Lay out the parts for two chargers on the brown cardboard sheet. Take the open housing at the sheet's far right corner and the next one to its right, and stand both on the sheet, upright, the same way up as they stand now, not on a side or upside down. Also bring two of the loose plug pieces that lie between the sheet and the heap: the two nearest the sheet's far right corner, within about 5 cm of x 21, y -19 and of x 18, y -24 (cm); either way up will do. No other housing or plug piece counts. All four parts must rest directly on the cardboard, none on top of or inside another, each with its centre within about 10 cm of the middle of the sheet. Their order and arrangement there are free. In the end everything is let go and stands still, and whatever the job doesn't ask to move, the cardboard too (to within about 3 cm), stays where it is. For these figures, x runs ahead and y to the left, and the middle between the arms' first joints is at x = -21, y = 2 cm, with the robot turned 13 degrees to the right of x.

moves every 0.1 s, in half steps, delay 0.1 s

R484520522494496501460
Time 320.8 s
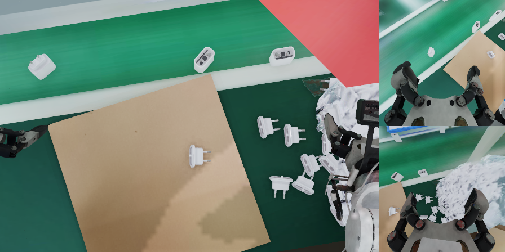C581 R575736294509557582599500490122e563732171 L426734297539559571588500452120e406720178

R468540542486494501460
R449564568474486502460
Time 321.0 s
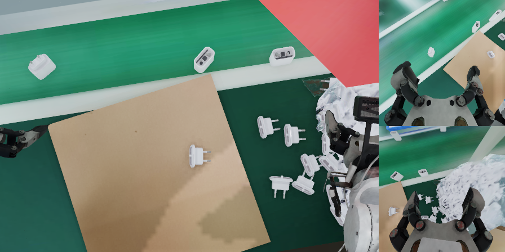C581 R574738297507559580600500491100e563732174 L426734297539559571588500452120e406720178

R437574585465480501480
R432578594461478500491
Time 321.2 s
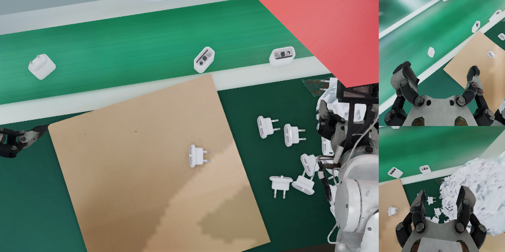C581 R568746303503568574600500496076e563732183 L426734297539559571588500452120e406720178

R431576597459478499500
R438570591463480498500
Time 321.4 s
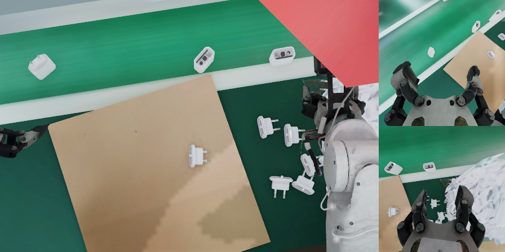C581 R561755312497578563600500504071e563730197 L426734297539559571588500452120e406720178

R442562584469482497500
R453552567477486497500
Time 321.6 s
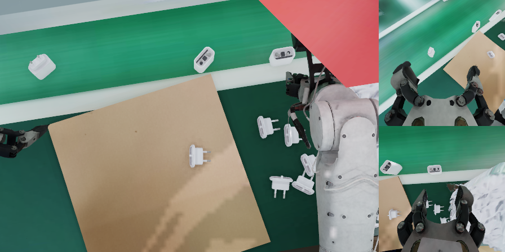C581 R555762321494585552599500511071e561725210 L426734297539559571588500452120e406720178

R461544557483490496500
R480524531491496498500
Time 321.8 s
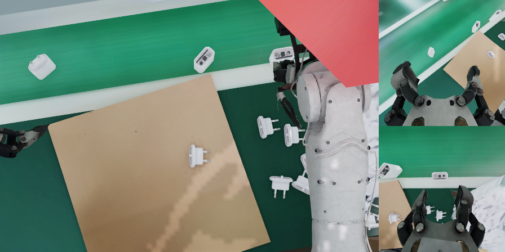C581 R550768327493589545599500515071e559720220 L426734297539559571588500452120e406720178

R492506510
Re509494504
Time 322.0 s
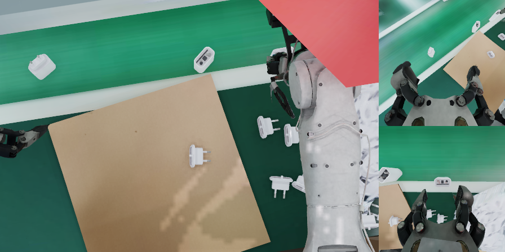C581 R548770329493590543599500517071e557718224 L426734297539559571588500452120e406720178

Re509496504
R504500501
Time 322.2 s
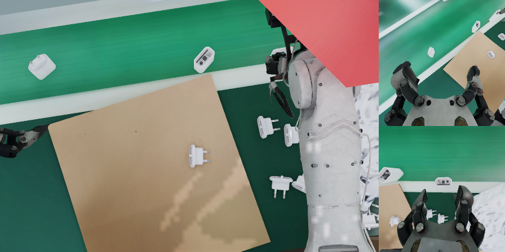C581 R548770329492590543599501517071e558718224 L426734297539559571588500452120e406720178

hold
hold
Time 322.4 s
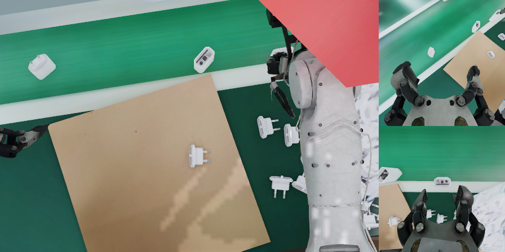C581 R549770329493590543599500517071e558717224 L426734297539559571588500452120e406720178

hold
hold
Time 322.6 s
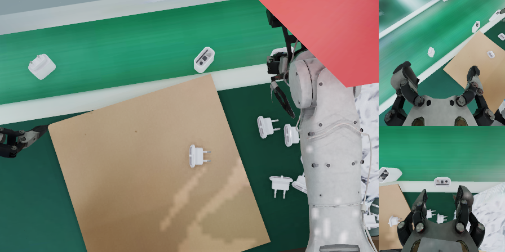C581 R548770330493590543599500517071e558717224 L426734297539559571588500452120e406720178

hold
hold
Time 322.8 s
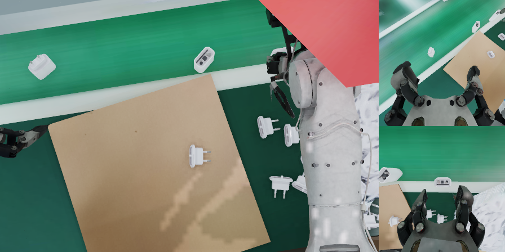C581 R548770330493590543599500517071e558717224 L426734297539559571588500452120e406720178

R502528508
R499556516
R497564513
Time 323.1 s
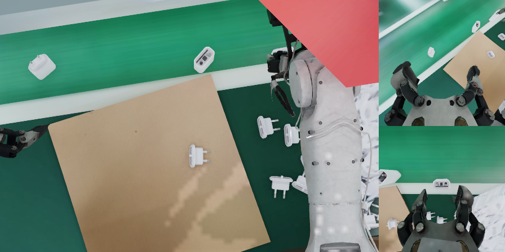C581 R549773331493590544599500516071e558717225 L426734297539559571588500452120e406720178

R494554511
R498530509
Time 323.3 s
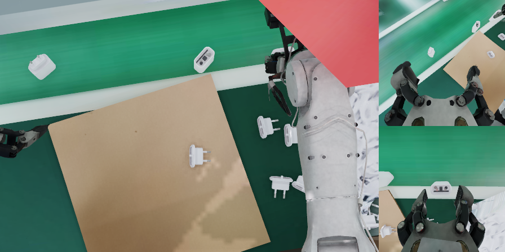C581 R549779333493590543599500516071e557715226 L426734297539559571588500452120e406720178

R497514503
R497502503500498500460
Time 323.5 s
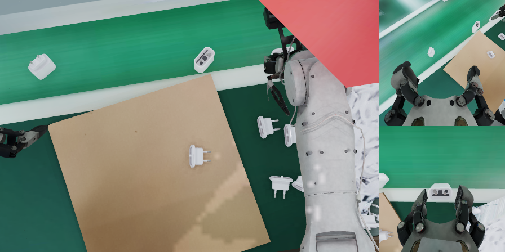C581 R549782333493590543599500516071e557714228 L426734297539559571588500452120e406720178

R496500501498498500460
R498500500498498500460
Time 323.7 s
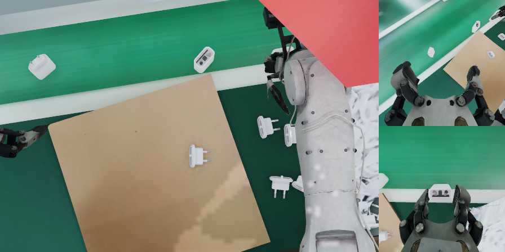C581 R549782333493590543599500516055e556714228 L426734297539559571588500452120e406720178

R496500501500500500460
R496500501500500500460
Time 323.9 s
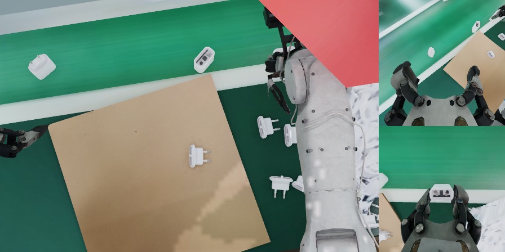C581 R549782333493590542599500517051e556714228 L426734297539559571588500452120e406720178

R496500501500500500460
hold
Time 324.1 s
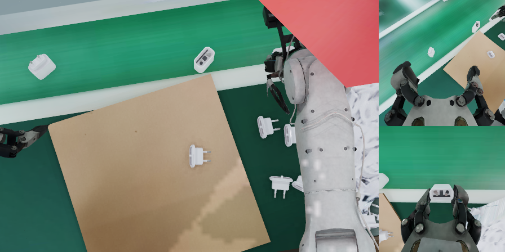C581 R548782333493590542599500517051e556714228 L426734297539559571588500452120e406720178

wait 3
R495470495
R490440492
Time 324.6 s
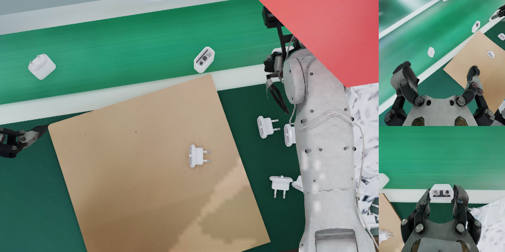C581 R548782333493591542599500517051e556714228 L426734297539559571588500452120e406720178

R454436469502494500490
R422452441502488500490
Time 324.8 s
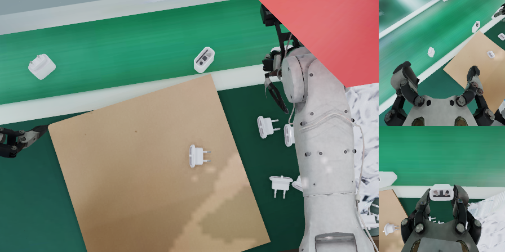C581 R546775332493591542598500517051e556716226 L426734297539559571588500452120e406720178

R396482418500476502490
R390496415500470502490
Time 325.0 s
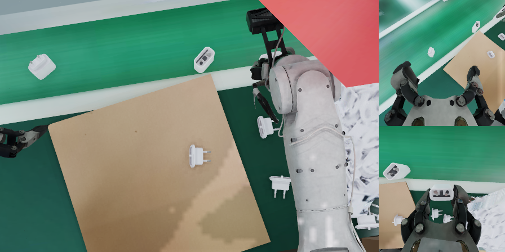C581 R535771323489590541597500525051e554721220 L426734297539559571588500452120e406720178

R391502411500464500490
R391500411500460500490
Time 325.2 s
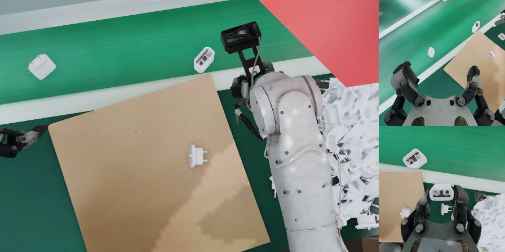C581 R526771317486590540594500534051e553724215 L426734297539559571588500452120e406720178

R391500413500458502490
R393500413500458500490
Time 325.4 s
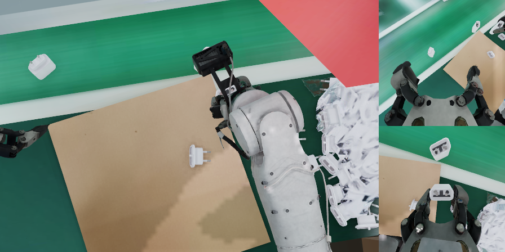C581 R512770306478590537586500550051e552727209 L426734297539559571588500452120e406720178

R393502411500460500490e506512472
R391500411500460500490e506508480
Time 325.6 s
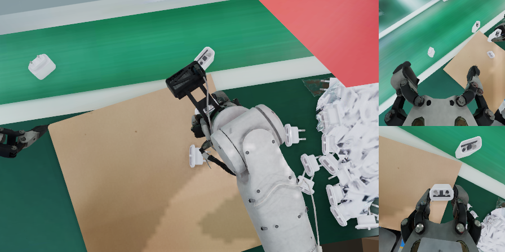C581 R501770297473590534578500562051e552729206 L426734297539559571588500452120e406720178

R395500412500462500490
R393500413500464500490
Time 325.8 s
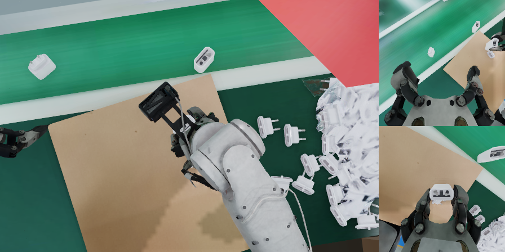C581 R494771291470590531572500570051e552729205 L426734297539559571588500452120e406720178

R394504416500474500490
R399506421500482500490
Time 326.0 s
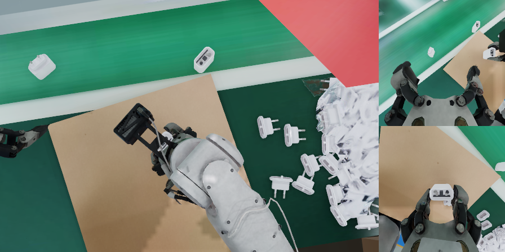C581 R481771280467590527562499579051e548730202 L426734297539559571588500452120e406720178

R425528438498490502490e489504488
R448548456e500504490
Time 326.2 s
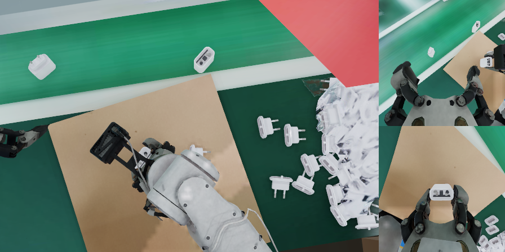C581 R471772274464590526558500581051e547731201 L426734297539559571588500452120e406720178

R483556479
R496550489
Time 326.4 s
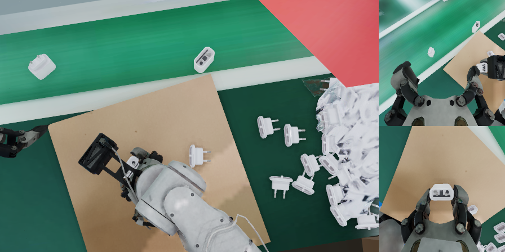C581 R469777272464590525558500581051e546731200 L426734297539559571588500452120e406720178

R501528496
R503512495
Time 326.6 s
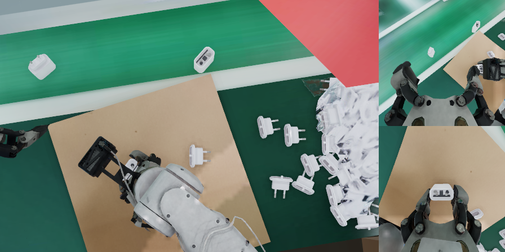C581 R469781271464590525558500581051e546731200 L426734297539559571588500452120e406720178

hold
hold
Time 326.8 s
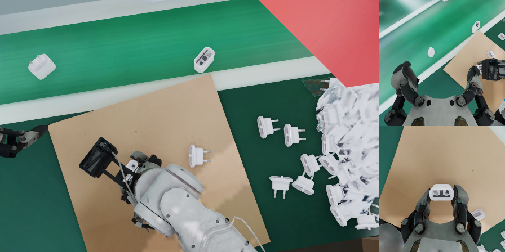C581 R469781271465590525558500581051e546731200 L426734297539559571588500452120e406720178

R502500500500500500520
R502500500500500500520
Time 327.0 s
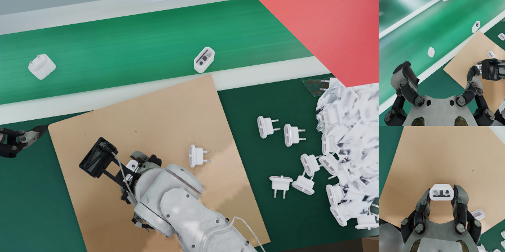C581 R469781271465590525558500581051e546731200 L426734297539559571588500452120e406720178

R505466503500500500517
R506430507500500500505
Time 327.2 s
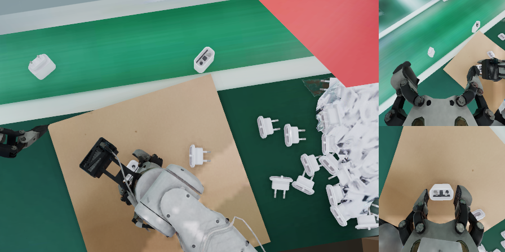C581 R469781271465590524558500581066e547731200 L426734297539559571588500452120e406720178

R526418546503504503500
R547424578505508505500
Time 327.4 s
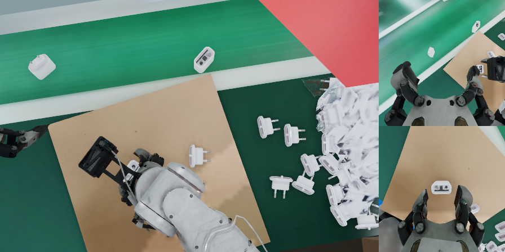C581 R471772273464590524558501581068e547730202 L426734297539559571588500452120e406720178

R573456603507512505500e542478554
R579482612508514507500e551474555
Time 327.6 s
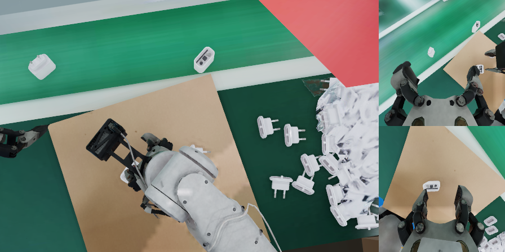C581 R475767280463589526560501580068e549729205 L426734297539559571588500452120e406720178

R590500616507516503500
R588500614507516505500
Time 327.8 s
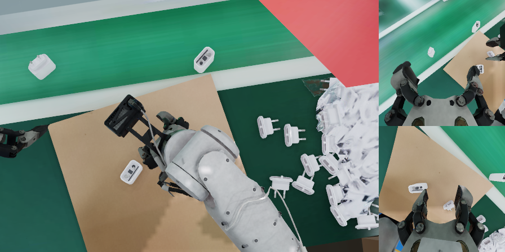C581 R483766291463588530564500577068e553727210 L426734297539559571588500452120e406720178

R583498611506514507500
R585500611505514505500
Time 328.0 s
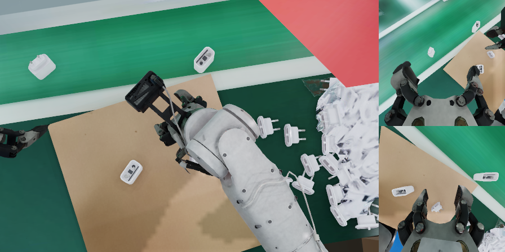C581 R491766302462586534567500574068e556724214 L426734297539559571588500452120e406720178

R580504604505514505500
R573512593505512503500
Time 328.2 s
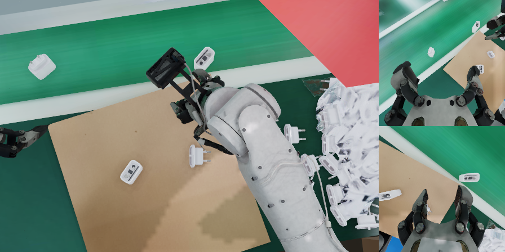C581 R500767315462584539571500570068e558721219 L426734297539559571588500452120e406720178

R559518575502508502500
R548520561502506502500
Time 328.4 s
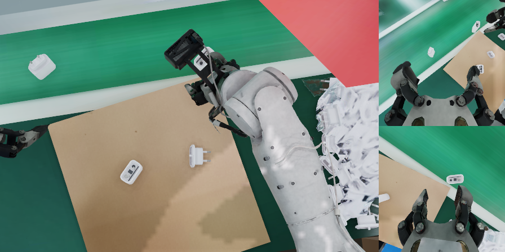C581 R507769323462583540573500568068e558718223 L426734297539559571588500452120e406720178

R524510534
R511502512
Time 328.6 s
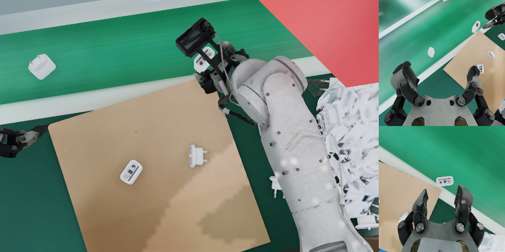C581 R510771327463583542574500567068e558716225 L426734297539559571588500452120e406720178

R498496502
hold
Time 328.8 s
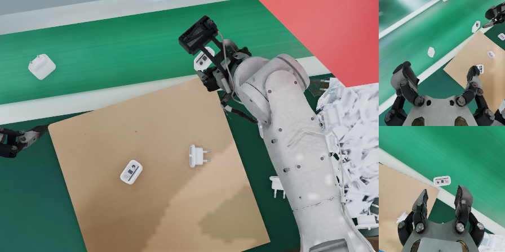C581 R510770327463583542574500567068e558716226 L426734297539559571588500452120e406720178

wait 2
R492524510500498500500
R482550520500496500500
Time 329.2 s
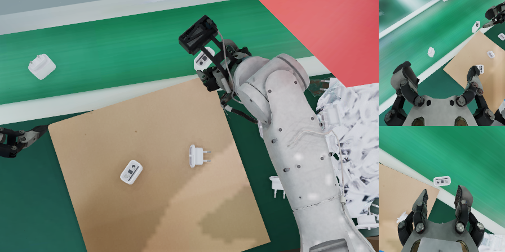C581 R510771328462583542574500567068e558715226 L426734297539559571588500452120e406720178

R483560518
R485552516
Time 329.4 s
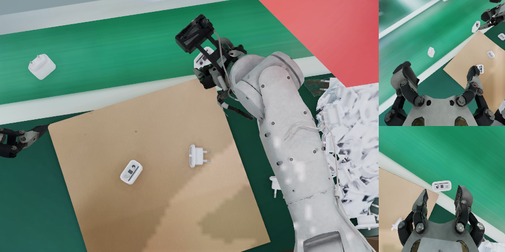C581 R507778330462583541573500568068e554713229 L426734297539559571588500452120e406720178

R492532510
R497516505
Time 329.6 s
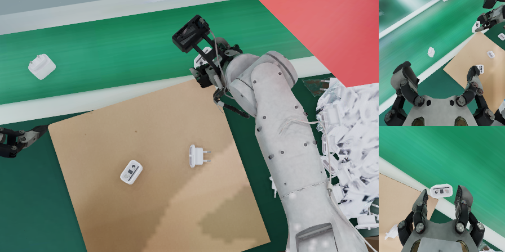C581 R506781331462583541573500568068e552712231 L426734297539559571588500452120e406720178

R500504502500500500460
R500502500500500500460
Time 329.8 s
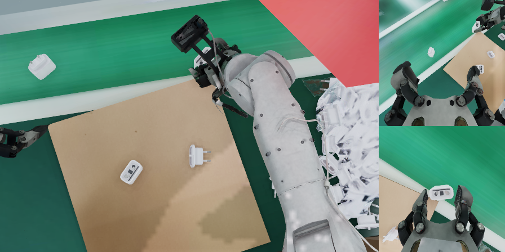C581 R506782332462583541573500568058e552711231 L426734297539559571588500452120e406720178

R500502500500500500460
R500500500500500500460
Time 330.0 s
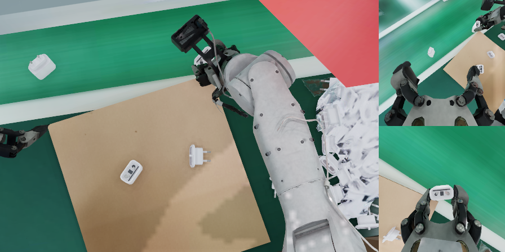C581 R506782332462583541573500568051e551711232 L426734297539559571588500452120e406720178

R500502500500500500460
R500500500500500500460
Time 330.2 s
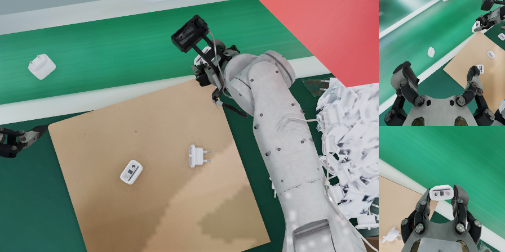C581 R506782332462583541573500568051e551711232 L426734297539559571588500452120e406720178

R497472495
R496442489
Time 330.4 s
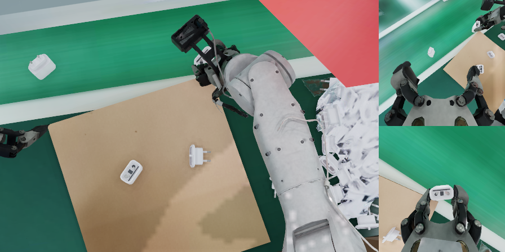C581 R506781331462583541573500568051e552711231 L426734297539559571588500452120e406720178

R477436452502488502490
R462448410502476502490
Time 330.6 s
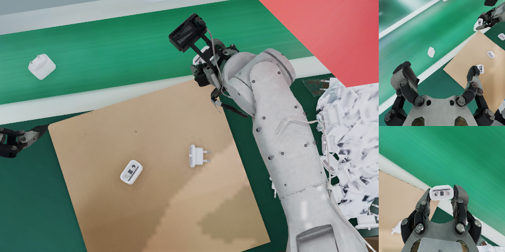C581 R505775329462583540572500569051e554714229 L426734297539559571588500452120e406720178

R450478380500464502490
R446494374500458502490
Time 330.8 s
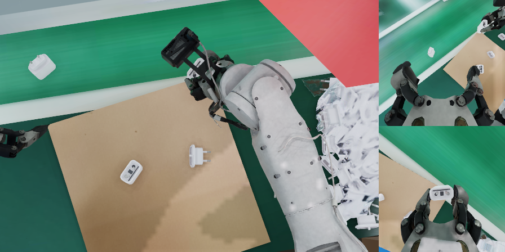C581 R501770319457583536565500576051e557718223 L426734297539559571588500452120e406720178

R450502372500458500490
R450500374500458500490
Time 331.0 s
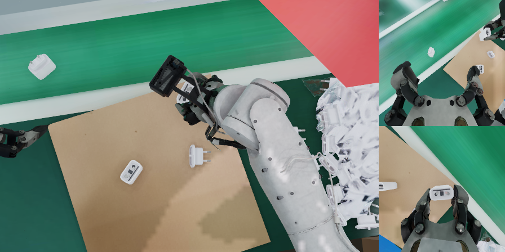C581 R495770306452583530552500585051e560722217 L426734297539559571588500452120e406720178

R452504380500462500490
R455510387500468500490
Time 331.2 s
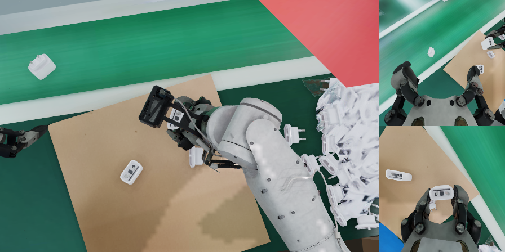C581 R490770294448583522539500592051e563724212 L426734297539559571588500452120e406720178

R465532413498482500490
R477552442498494500490
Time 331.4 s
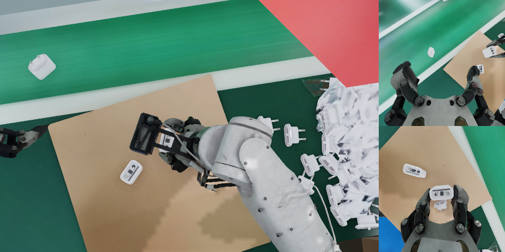C581 R486771284446583517530500595051e564726208 L426734297539559571588500452120e406720178

R491554469
R497548484
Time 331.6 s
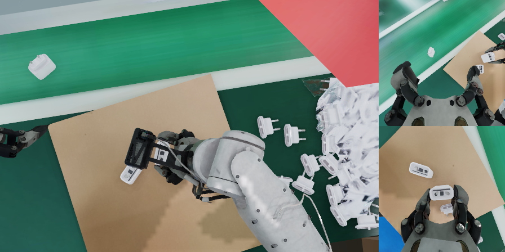C581 R484776279446583516529500596051e564727205 L426734297539559571588500452120e406720178

R501528496
R501512496
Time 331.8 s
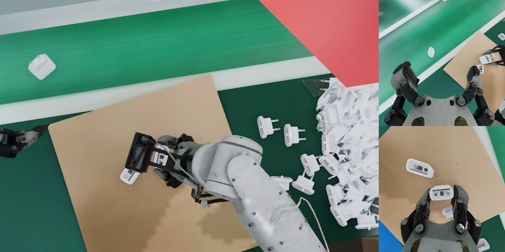C581 R484780278446583516529500596051e564728204 L426734297539559571588500452120e406720178

R500500498
hold
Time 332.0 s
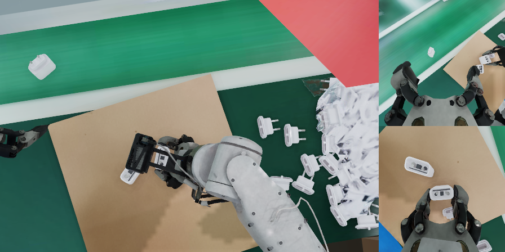C581 R484781278446583516529500596051e564728204 L426734297539559571588500452120e406720178

R500500500500500500516
R500498500500498500516
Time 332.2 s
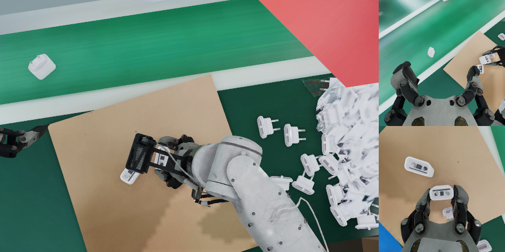C581 R484781278446583516529500596051e564728204 L426734297539559571588500452120e406720178

R509466502500498500513
R515432505
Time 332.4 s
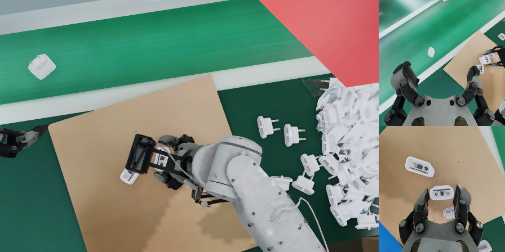C581 R484780277446583515528501596063e564728204 L426734297539559571588500452120e406720178

R559428526501490494500
R598446538499480486500
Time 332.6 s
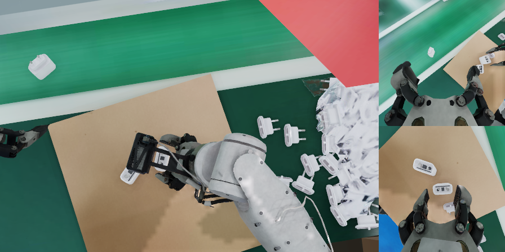C581 R486773277446583513526502597064e566727205 L426734297539559571588500452120e406720178

R632474553501476475500e576434568
R634490553500472473500e575424572
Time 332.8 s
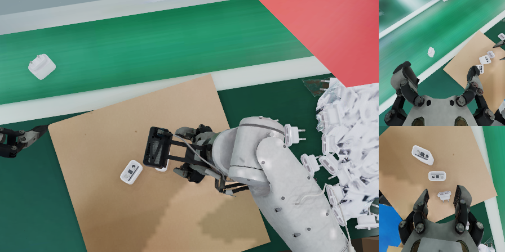C581 R499769281451587506515501599064e573720212 L426734297539559571588500452120e406720178

R640500550500468471500
R638498550502468471500
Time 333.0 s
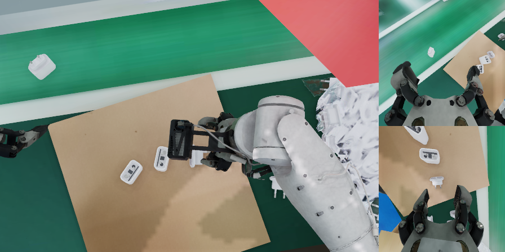C581 R513769285459591501502501600064e580712219 L426734297539559571588500452120e406720178

R625506547503472475500
R632514545504474472500e560302587
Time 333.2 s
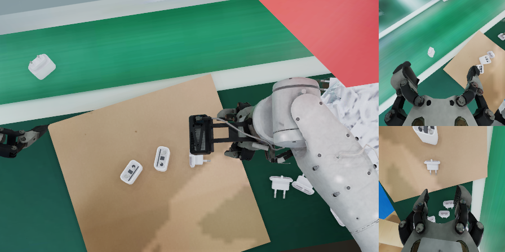C581 R519769288463593498495500600064e585704224 L426734297539559571588500452120e406720178

R621524537503480477500e520346565
R614528535504486479500e498390547
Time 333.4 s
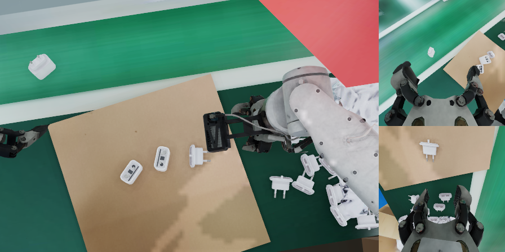C581 R528771291468595495486500599064e589688231 L426734297539559571588500452120e406720178

R575516527503494485500
R523502509501498494500
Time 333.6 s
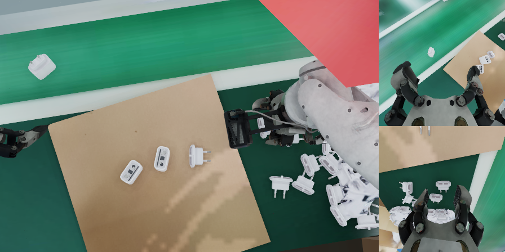C581 R538774294475597495483500598064e589679235 L426734297539559571588500452120e406720178

hold
hold
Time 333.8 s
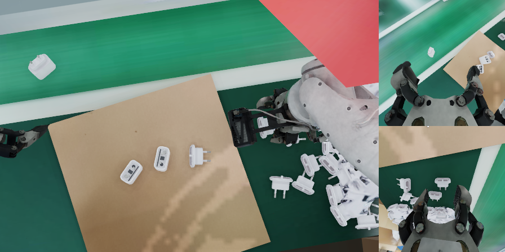C581 R540774294476597495482500598064e589678236 L426734297539559571588500452120e406720178

hold
hold
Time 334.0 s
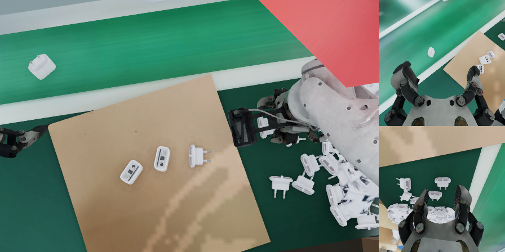C581 R540774294476597495482500598064e589678236 L426734297539559571588500452120e406720178

R494522501
R488548501
R485556497
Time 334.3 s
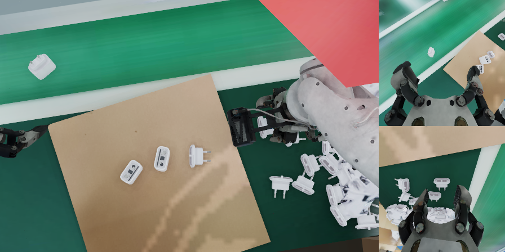C581 R539777295476597496482500598064e588679236 L426734297539559571588500452120e406720178

R489552496e472508514
R494532499e479492515
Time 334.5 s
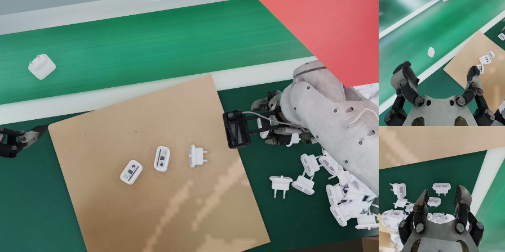C581 R537782295476597495482500598064e585681237 L426734297539559571588500452120e406720178

R504514499
R505502505502500500460
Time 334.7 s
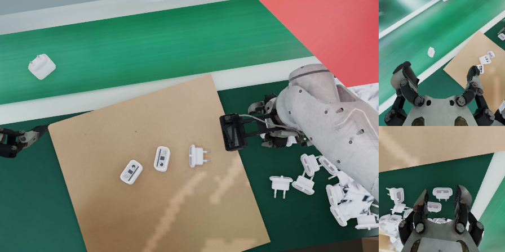C581 R537785294476597495482501598064e583681239 L426734297539559571588500452120e406720178

R500502502502500500460
R502502502502500500460e493484508
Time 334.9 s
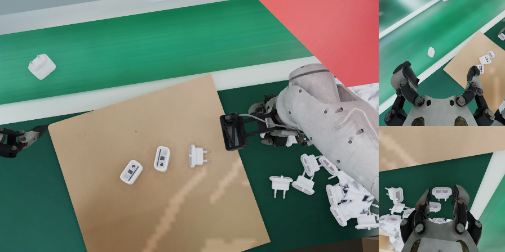C581 R536785294476597495481500598047e583680239 L426734297539559571588500452120e406720178

R502502502500500500460e493484508
R504502501500500498460
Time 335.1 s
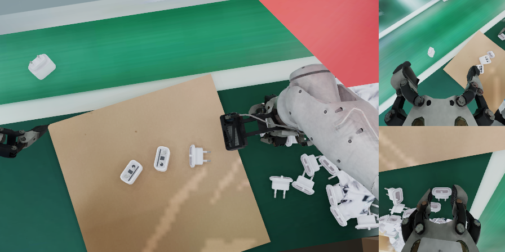C581 R536785294476597495481500598047e582679239 L426734297539559571588500452120e406720178

R502500502502500500460
hold
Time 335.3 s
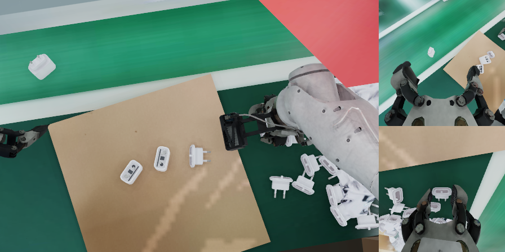C581 R536785294476597495481500598047e582679240 L426734297539559571588500452120e406720178

hold
hold
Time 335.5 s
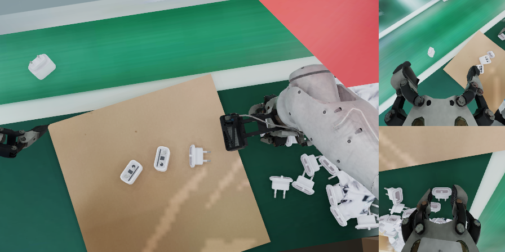C581 R536785294476597496481499598047e583679239 L426734297539559571588500452120e406720178

hold
hold
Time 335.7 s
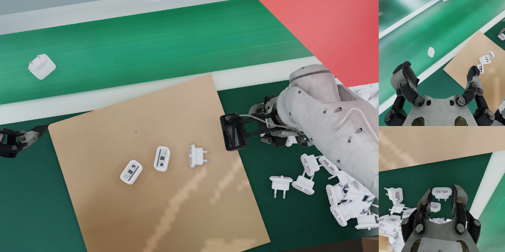C581 R536785294475597496481499598047e583679240 L426734297539559571588500452120e406720178

R495470497
R490438492
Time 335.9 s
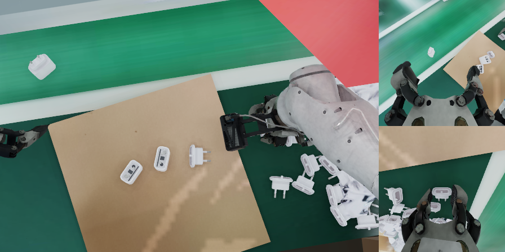C581 R537784294477597496482500598047e584677239 L426734297539559571588500452120e406720178

R445434465500500500490
R407448438500502502490
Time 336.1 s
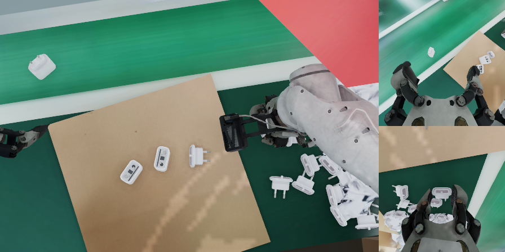C581 R534777293478597498484499599047e585674239 L426734297539559571588500452120e406720178

R379472414
R381486413498500502490e480492512
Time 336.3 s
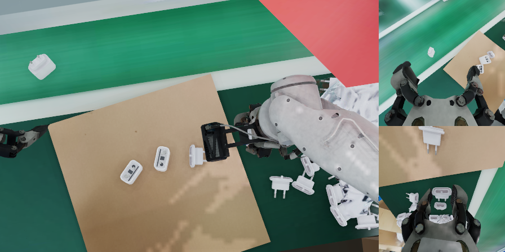C581 R525775286477597497484499599047e586672239 L426734297539559571588500452120e406720178

R379492412
R378494408498500502490
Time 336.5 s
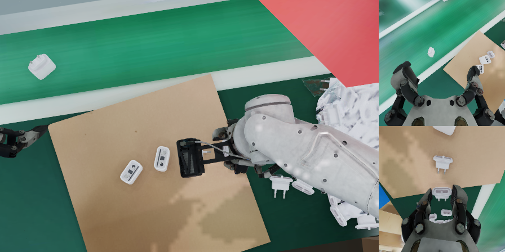C581 R514774278477597498486499599047e583671241 L426734297539559571588500452120e406720178

R380496407
R377496406497500503490
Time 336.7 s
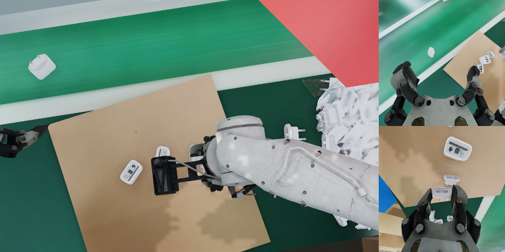C581 R503774270477597499487498599047e579673243 L426734297539559571588500452120e406720178

R381498411e441548513
R385500414498500502490e437556510
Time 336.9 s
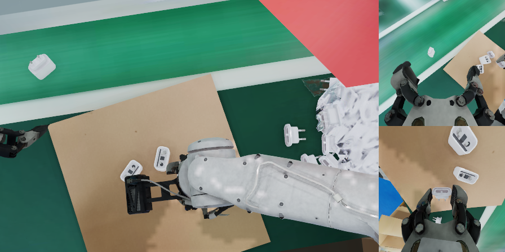C581 R489774260477597499489499599047e572677245 L426734297539559571588500452120e406720178

R409524430
R433546447
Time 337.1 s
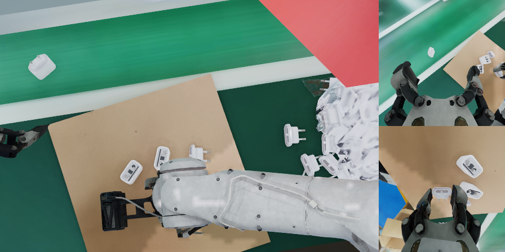C581 R479775253476597499489499599047e566682245 L426734297539559571588500452120e406720178

R470554474
R487546486
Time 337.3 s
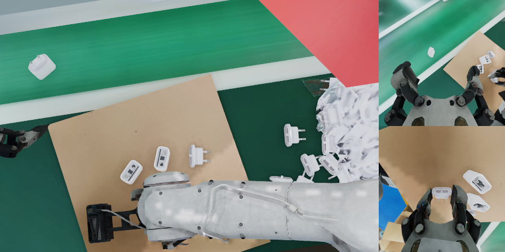C581 R475781250476597498489499599047e562686245 L426734297539559571588500452120e406720178

R497526497
R497508497
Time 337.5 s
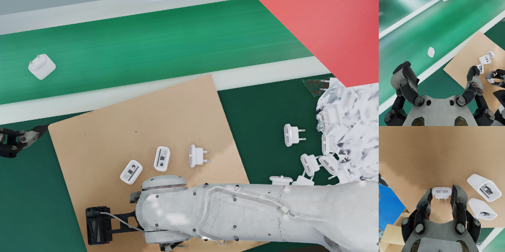C581 R475784250476597498489499599047e561687245 L426734297539559571588500452120e406720178

R497500497
R497500497
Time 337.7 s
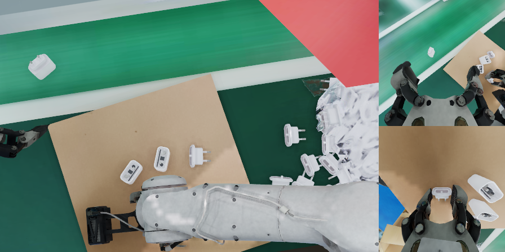C581 R475784250476597498489499599047e561688245 L426734297539559571588500452120e406720178

R495500497
R497500497
R497500497
R497500497
R497500497
R497500497
R497500497
R497500497
R497500497
R497500497498498500521
R497498497498498500521
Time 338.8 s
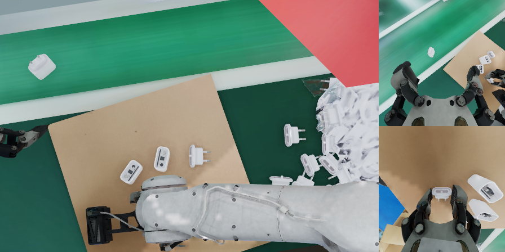C581 R475784250476597498489499599047e561688245 L426734297539559571588500452120e406720178

R509468504498500502517
R523438511
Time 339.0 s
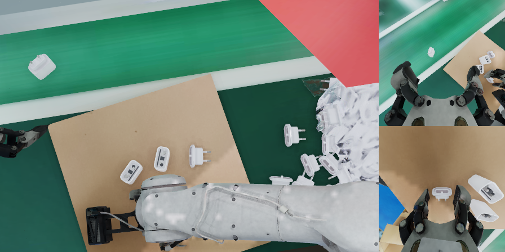C581 R476784250476597497488500599063e562687245 L426734297539559571588500452120e406720178

R564440539
R596460557502500500500
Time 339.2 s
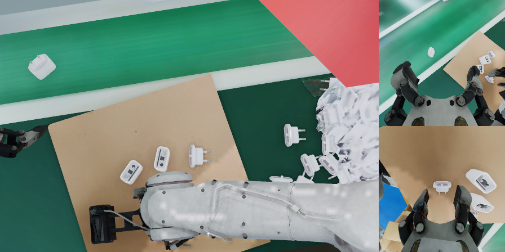C581 R481776252475597497488500599064e568682245 L426734297539559571588500452120e406720178

R619482566502504498500e594478470
R618492565502504500500e588488461
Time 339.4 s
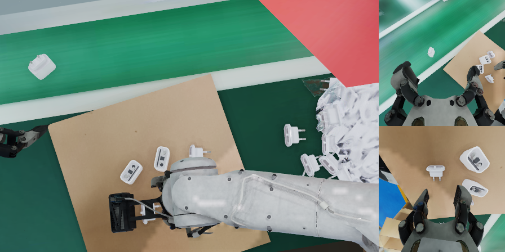C581 R490775257476597497488500599064e575680243 L426734297539559571588500452120e406720178

R618496563500506502500
R618496565500506500500
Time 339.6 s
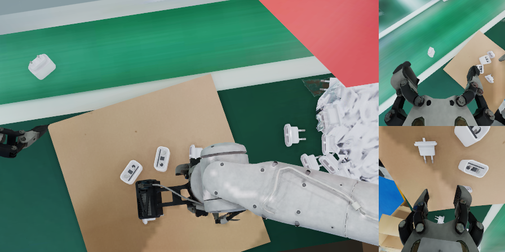C581 R501775263476597497489500599064e583679239 L426734297539559571588500452120e406720178

R623498570502506498500
R623498568500506500500
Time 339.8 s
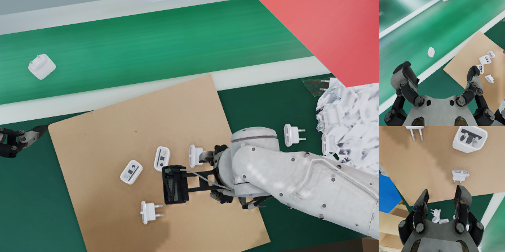C581 R516775271476597498491500600064e590676235 L426734297539559571588500452120e406720178

R623498568500506500500e543498464
R623498570502506500500e534502470
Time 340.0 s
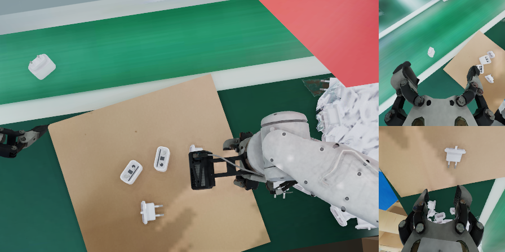C581 R525775275475597498491500600064e594675233 L426734297539559571588500452120e406720178

R610498562500506500500
R602498556
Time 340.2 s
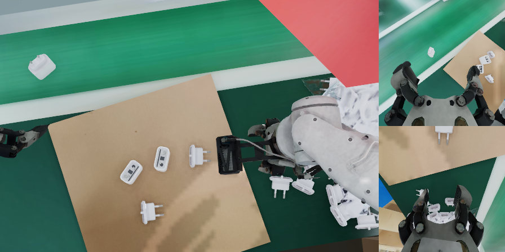C581 R537775281475597498493500600064e597676230 L426734297539559571588500452120e406720178

R582496550
R570494542502504500500
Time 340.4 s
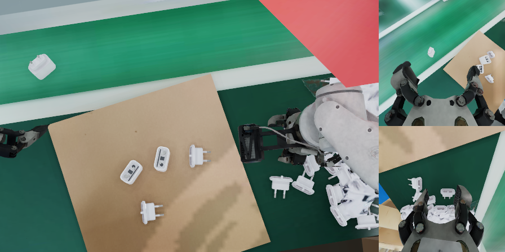C581 R546775286476597498493501600064e597675229 L426734297539559571588500452120e406720178

R538496523
R514498509e500490502
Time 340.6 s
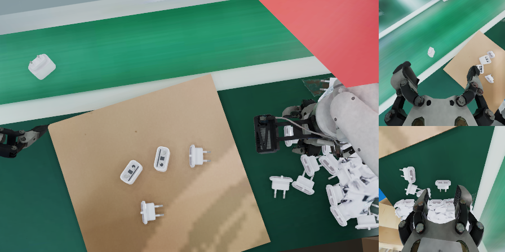C581 R552775290476597499494500600064e598675229 L426734297539559571588500452120e406720178

Re499490504
R500496502
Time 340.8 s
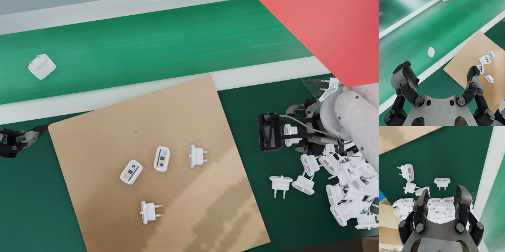C581 R553775290476597499495500600064e598675229 L426734297539559571588500452120e406720178

R498496502
R498496502
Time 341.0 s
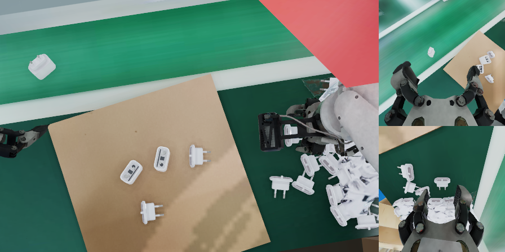C581 R553775290476597499495500600064e598674229 L426734297539559571588500452120e406720178

R498496502
hold
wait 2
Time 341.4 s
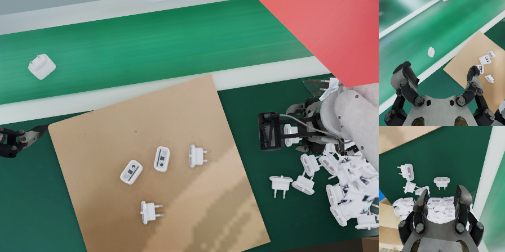C581 R553774291476597499495500600064e597674229 L426734297539559571588500452120e406720178

hold
R494524499
R487548499
R487558495
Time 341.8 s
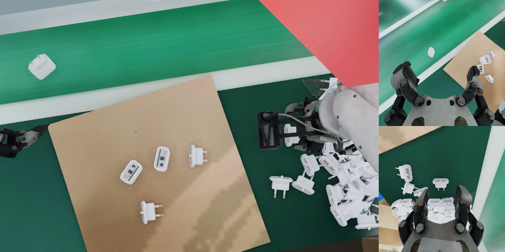C581 R552777291476597499495499600064e597675230 L426734297539559571588500452120e406720178

R489552494
R495534495e483500514
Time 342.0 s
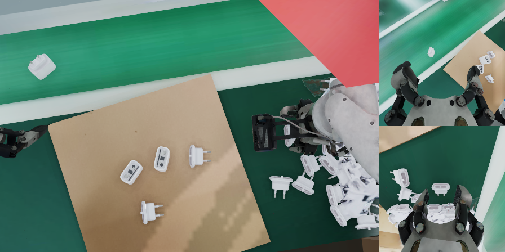C581 R551782291475597499494499600064e594678231 L426734297539559571588500452120e406720178

R497518495e489488515
R506506499500500498460
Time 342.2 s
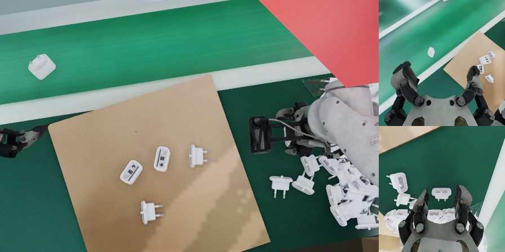C581 R550785290475597498494500600064e593678233 L426734297539559571588500452120e406720178

R505502503502500500460
R502502502500500500460
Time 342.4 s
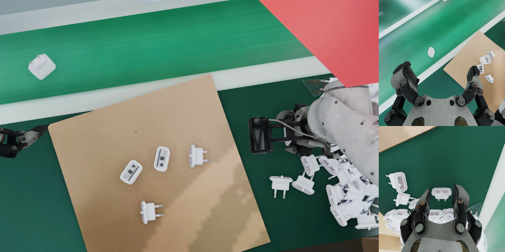C581 R550785290475597499495500600050e592678233 L426734297539559571588500452120e406720178

R502502500500500500460e497492505
R502502498500500500460e497492505
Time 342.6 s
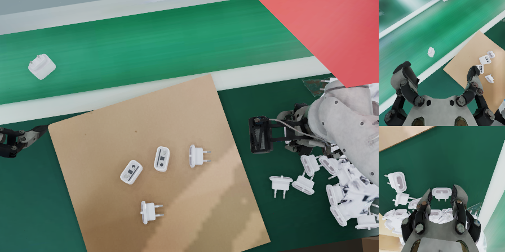C581 R550785291475597499495500600047e592677233 L426734297539559571588500452120e406720178

R504502499500500498460
hold
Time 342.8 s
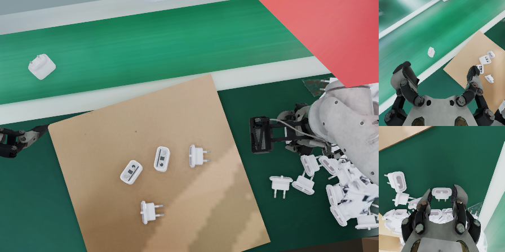C581 R550785291475597499495500600047e592677234 L426734297539559571588500452120e406720178

hold
hold
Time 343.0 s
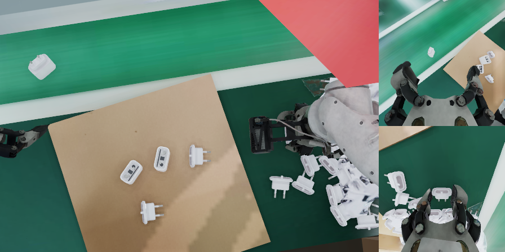C581 R550785291476597499495500600047e592677234 L426734297539559571588500452120e406720178

hold
R495472497
R490442494
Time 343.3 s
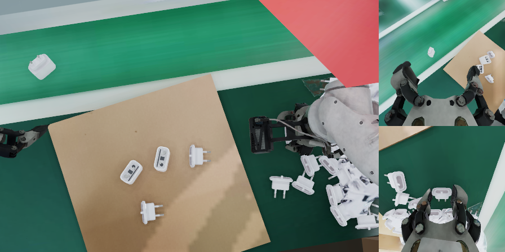C581 R550784290476597498495501600047e593675233 L426734297539559571588500452120e406720178

R452436476
R417446457
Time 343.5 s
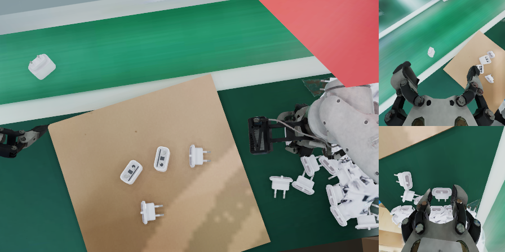C581 R547778289477597499496500600047e594672233 L426734297539559571588500452120e406720178

R388468436500494502490
R388484436500492502490
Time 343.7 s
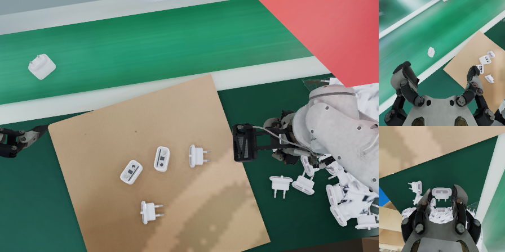C581 R539775284476597499496500600047e595670233 L426734297539559571588500452120e406720178

R383494433500492502490
R381496432500492502490
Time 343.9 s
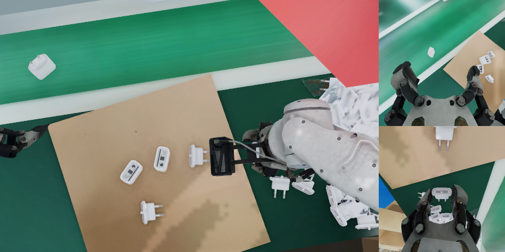C581 R528774278476597499494499600047e593670234 L426734297539559571588500452120e406720178

R380496428498492500490
R382496429498494500490
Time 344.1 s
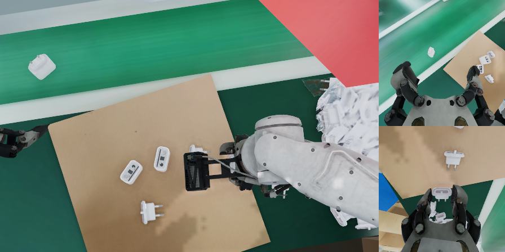C581 R514774270477597499492499600047e588671238 L426734297539559571588500452120e406720178

R388500434498494502490e453542520
R396508436498494502490e450550517
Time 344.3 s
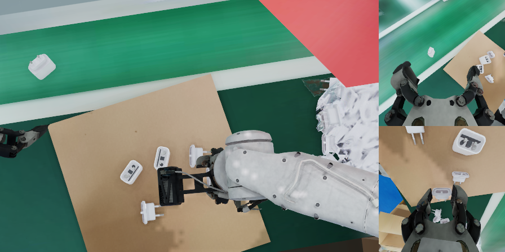C581 R506774265477597499491499600047e584673240 L426734297539559571588500452120e406720178

R422530451
R445548465
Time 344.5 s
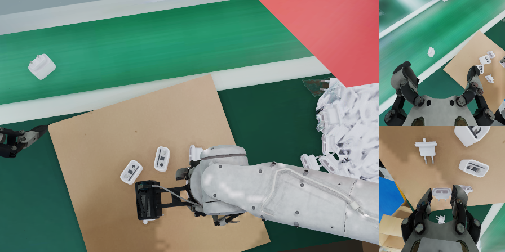C581 R494776258475597498489499599047e579679241 L426734297539559571588500452120e406720178

R476552485
R492546491
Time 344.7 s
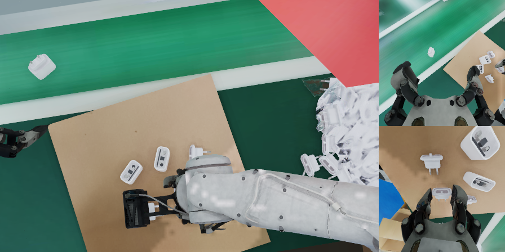C581 R491781256475597497488500599047e575683242 L426734297539559571588500452120e406720178

R500524500
R502508500
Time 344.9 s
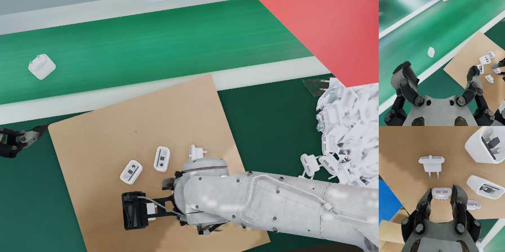C581 R491784256476597497489500599047e574684242 L426734297539559571588500452120e406720178

hold
hold
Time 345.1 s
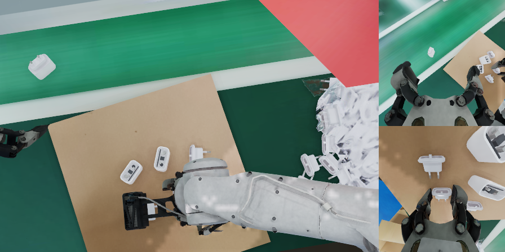C581 R492784256476597497489500599047e574684242 L426734297539559571588500452120e406720178

R498498500500500500516
R498498500500500500516
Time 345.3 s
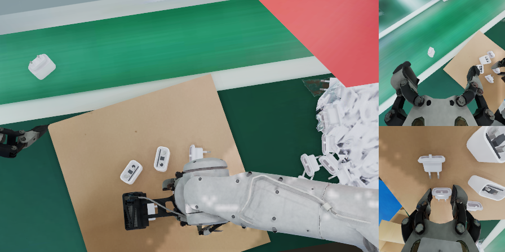C581 R492784256476597497489500599047e574684242 L426734297539559571588500452120e406720178

R500466500500500500513
R500436500
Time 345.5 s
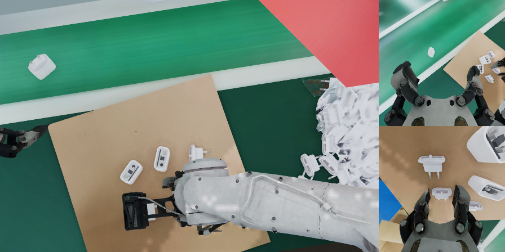C581 R492784256476597497489500599059e575684242 L426734297539559571588500452120e406720178

R512404508501500506500
R529390510501500512500
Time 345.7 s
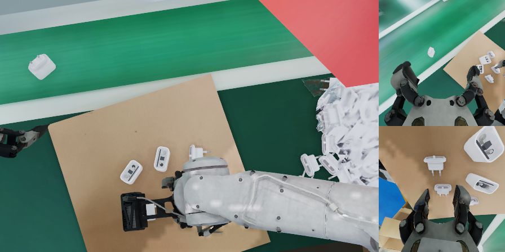C581 R492776256475597496489501599060e577680242 L426734297539559571588500452120e406720178

R554408515500500518500e598466450
R571432515499500525500e607482428
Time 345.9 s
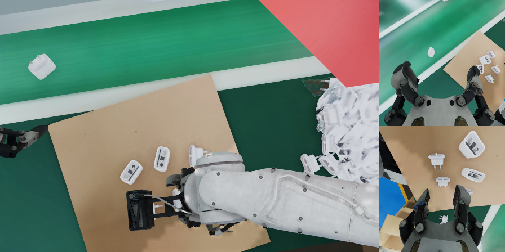C581 R495766257470595496488501599060e585675239 L426734297539559571588500452120e406720178

R572456511499504523500
R563466509499502516500
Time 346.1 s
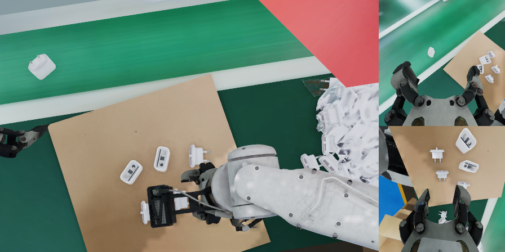C581 R504759258460592495489500599060e596673231 L426734297539559571588500452120e406720178

R532480507500500508500
R511492506
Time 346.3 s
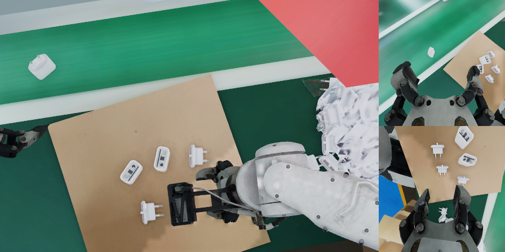C581 R509757259457590495489500599060e600672227 L426734297539559571588500452120e406720178

hold
hold
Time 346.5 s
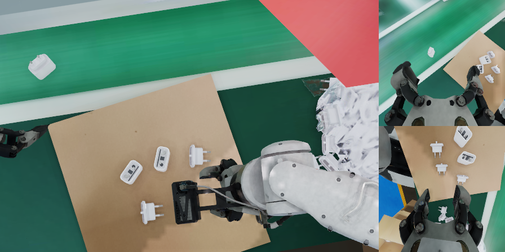C581 R509757259457590495489500599060e601672226 L426734297539559571588500452120e406720178

hold
hold
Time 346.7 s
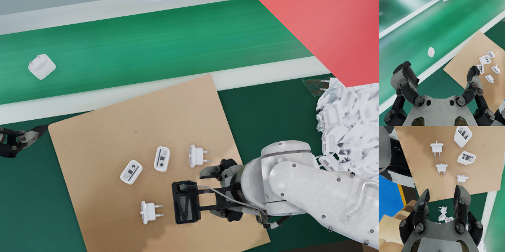C581 R509757259457590495489500599060e601672226 L426734297539559571588500452120e406720178

hold
hold
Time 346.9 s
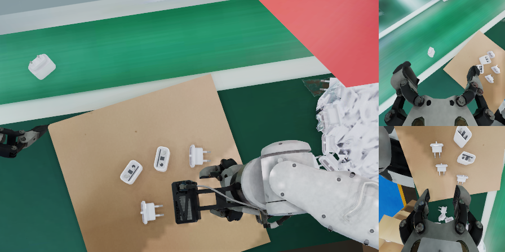C581 R509757259457590495489500599060e601672226 L426734297539559571588500452120e406720178

hold
hold
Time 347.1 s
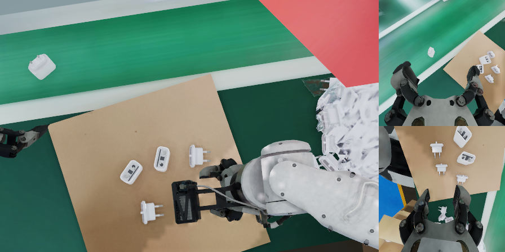C581 R509757259457590495489500599060e601672226 L426734297539559571588500452120e406720178

hold
hold
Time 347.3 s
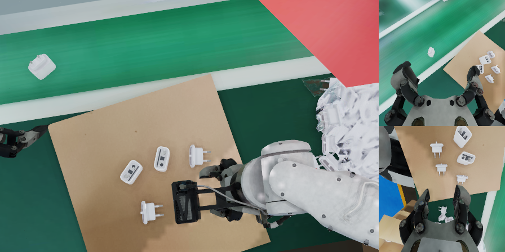C581 R508757259457590495489500599060e601672226 L426734297539559571588500452120e406720178

hold
hold
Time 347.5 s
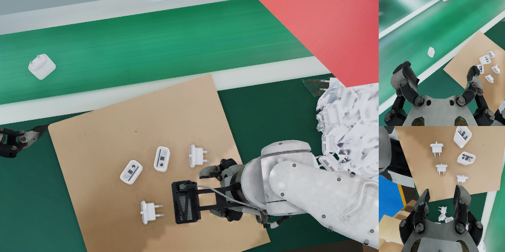C581 R508757259457590495489500599060e601672226 L426734297539559571588500452120e406720178

done
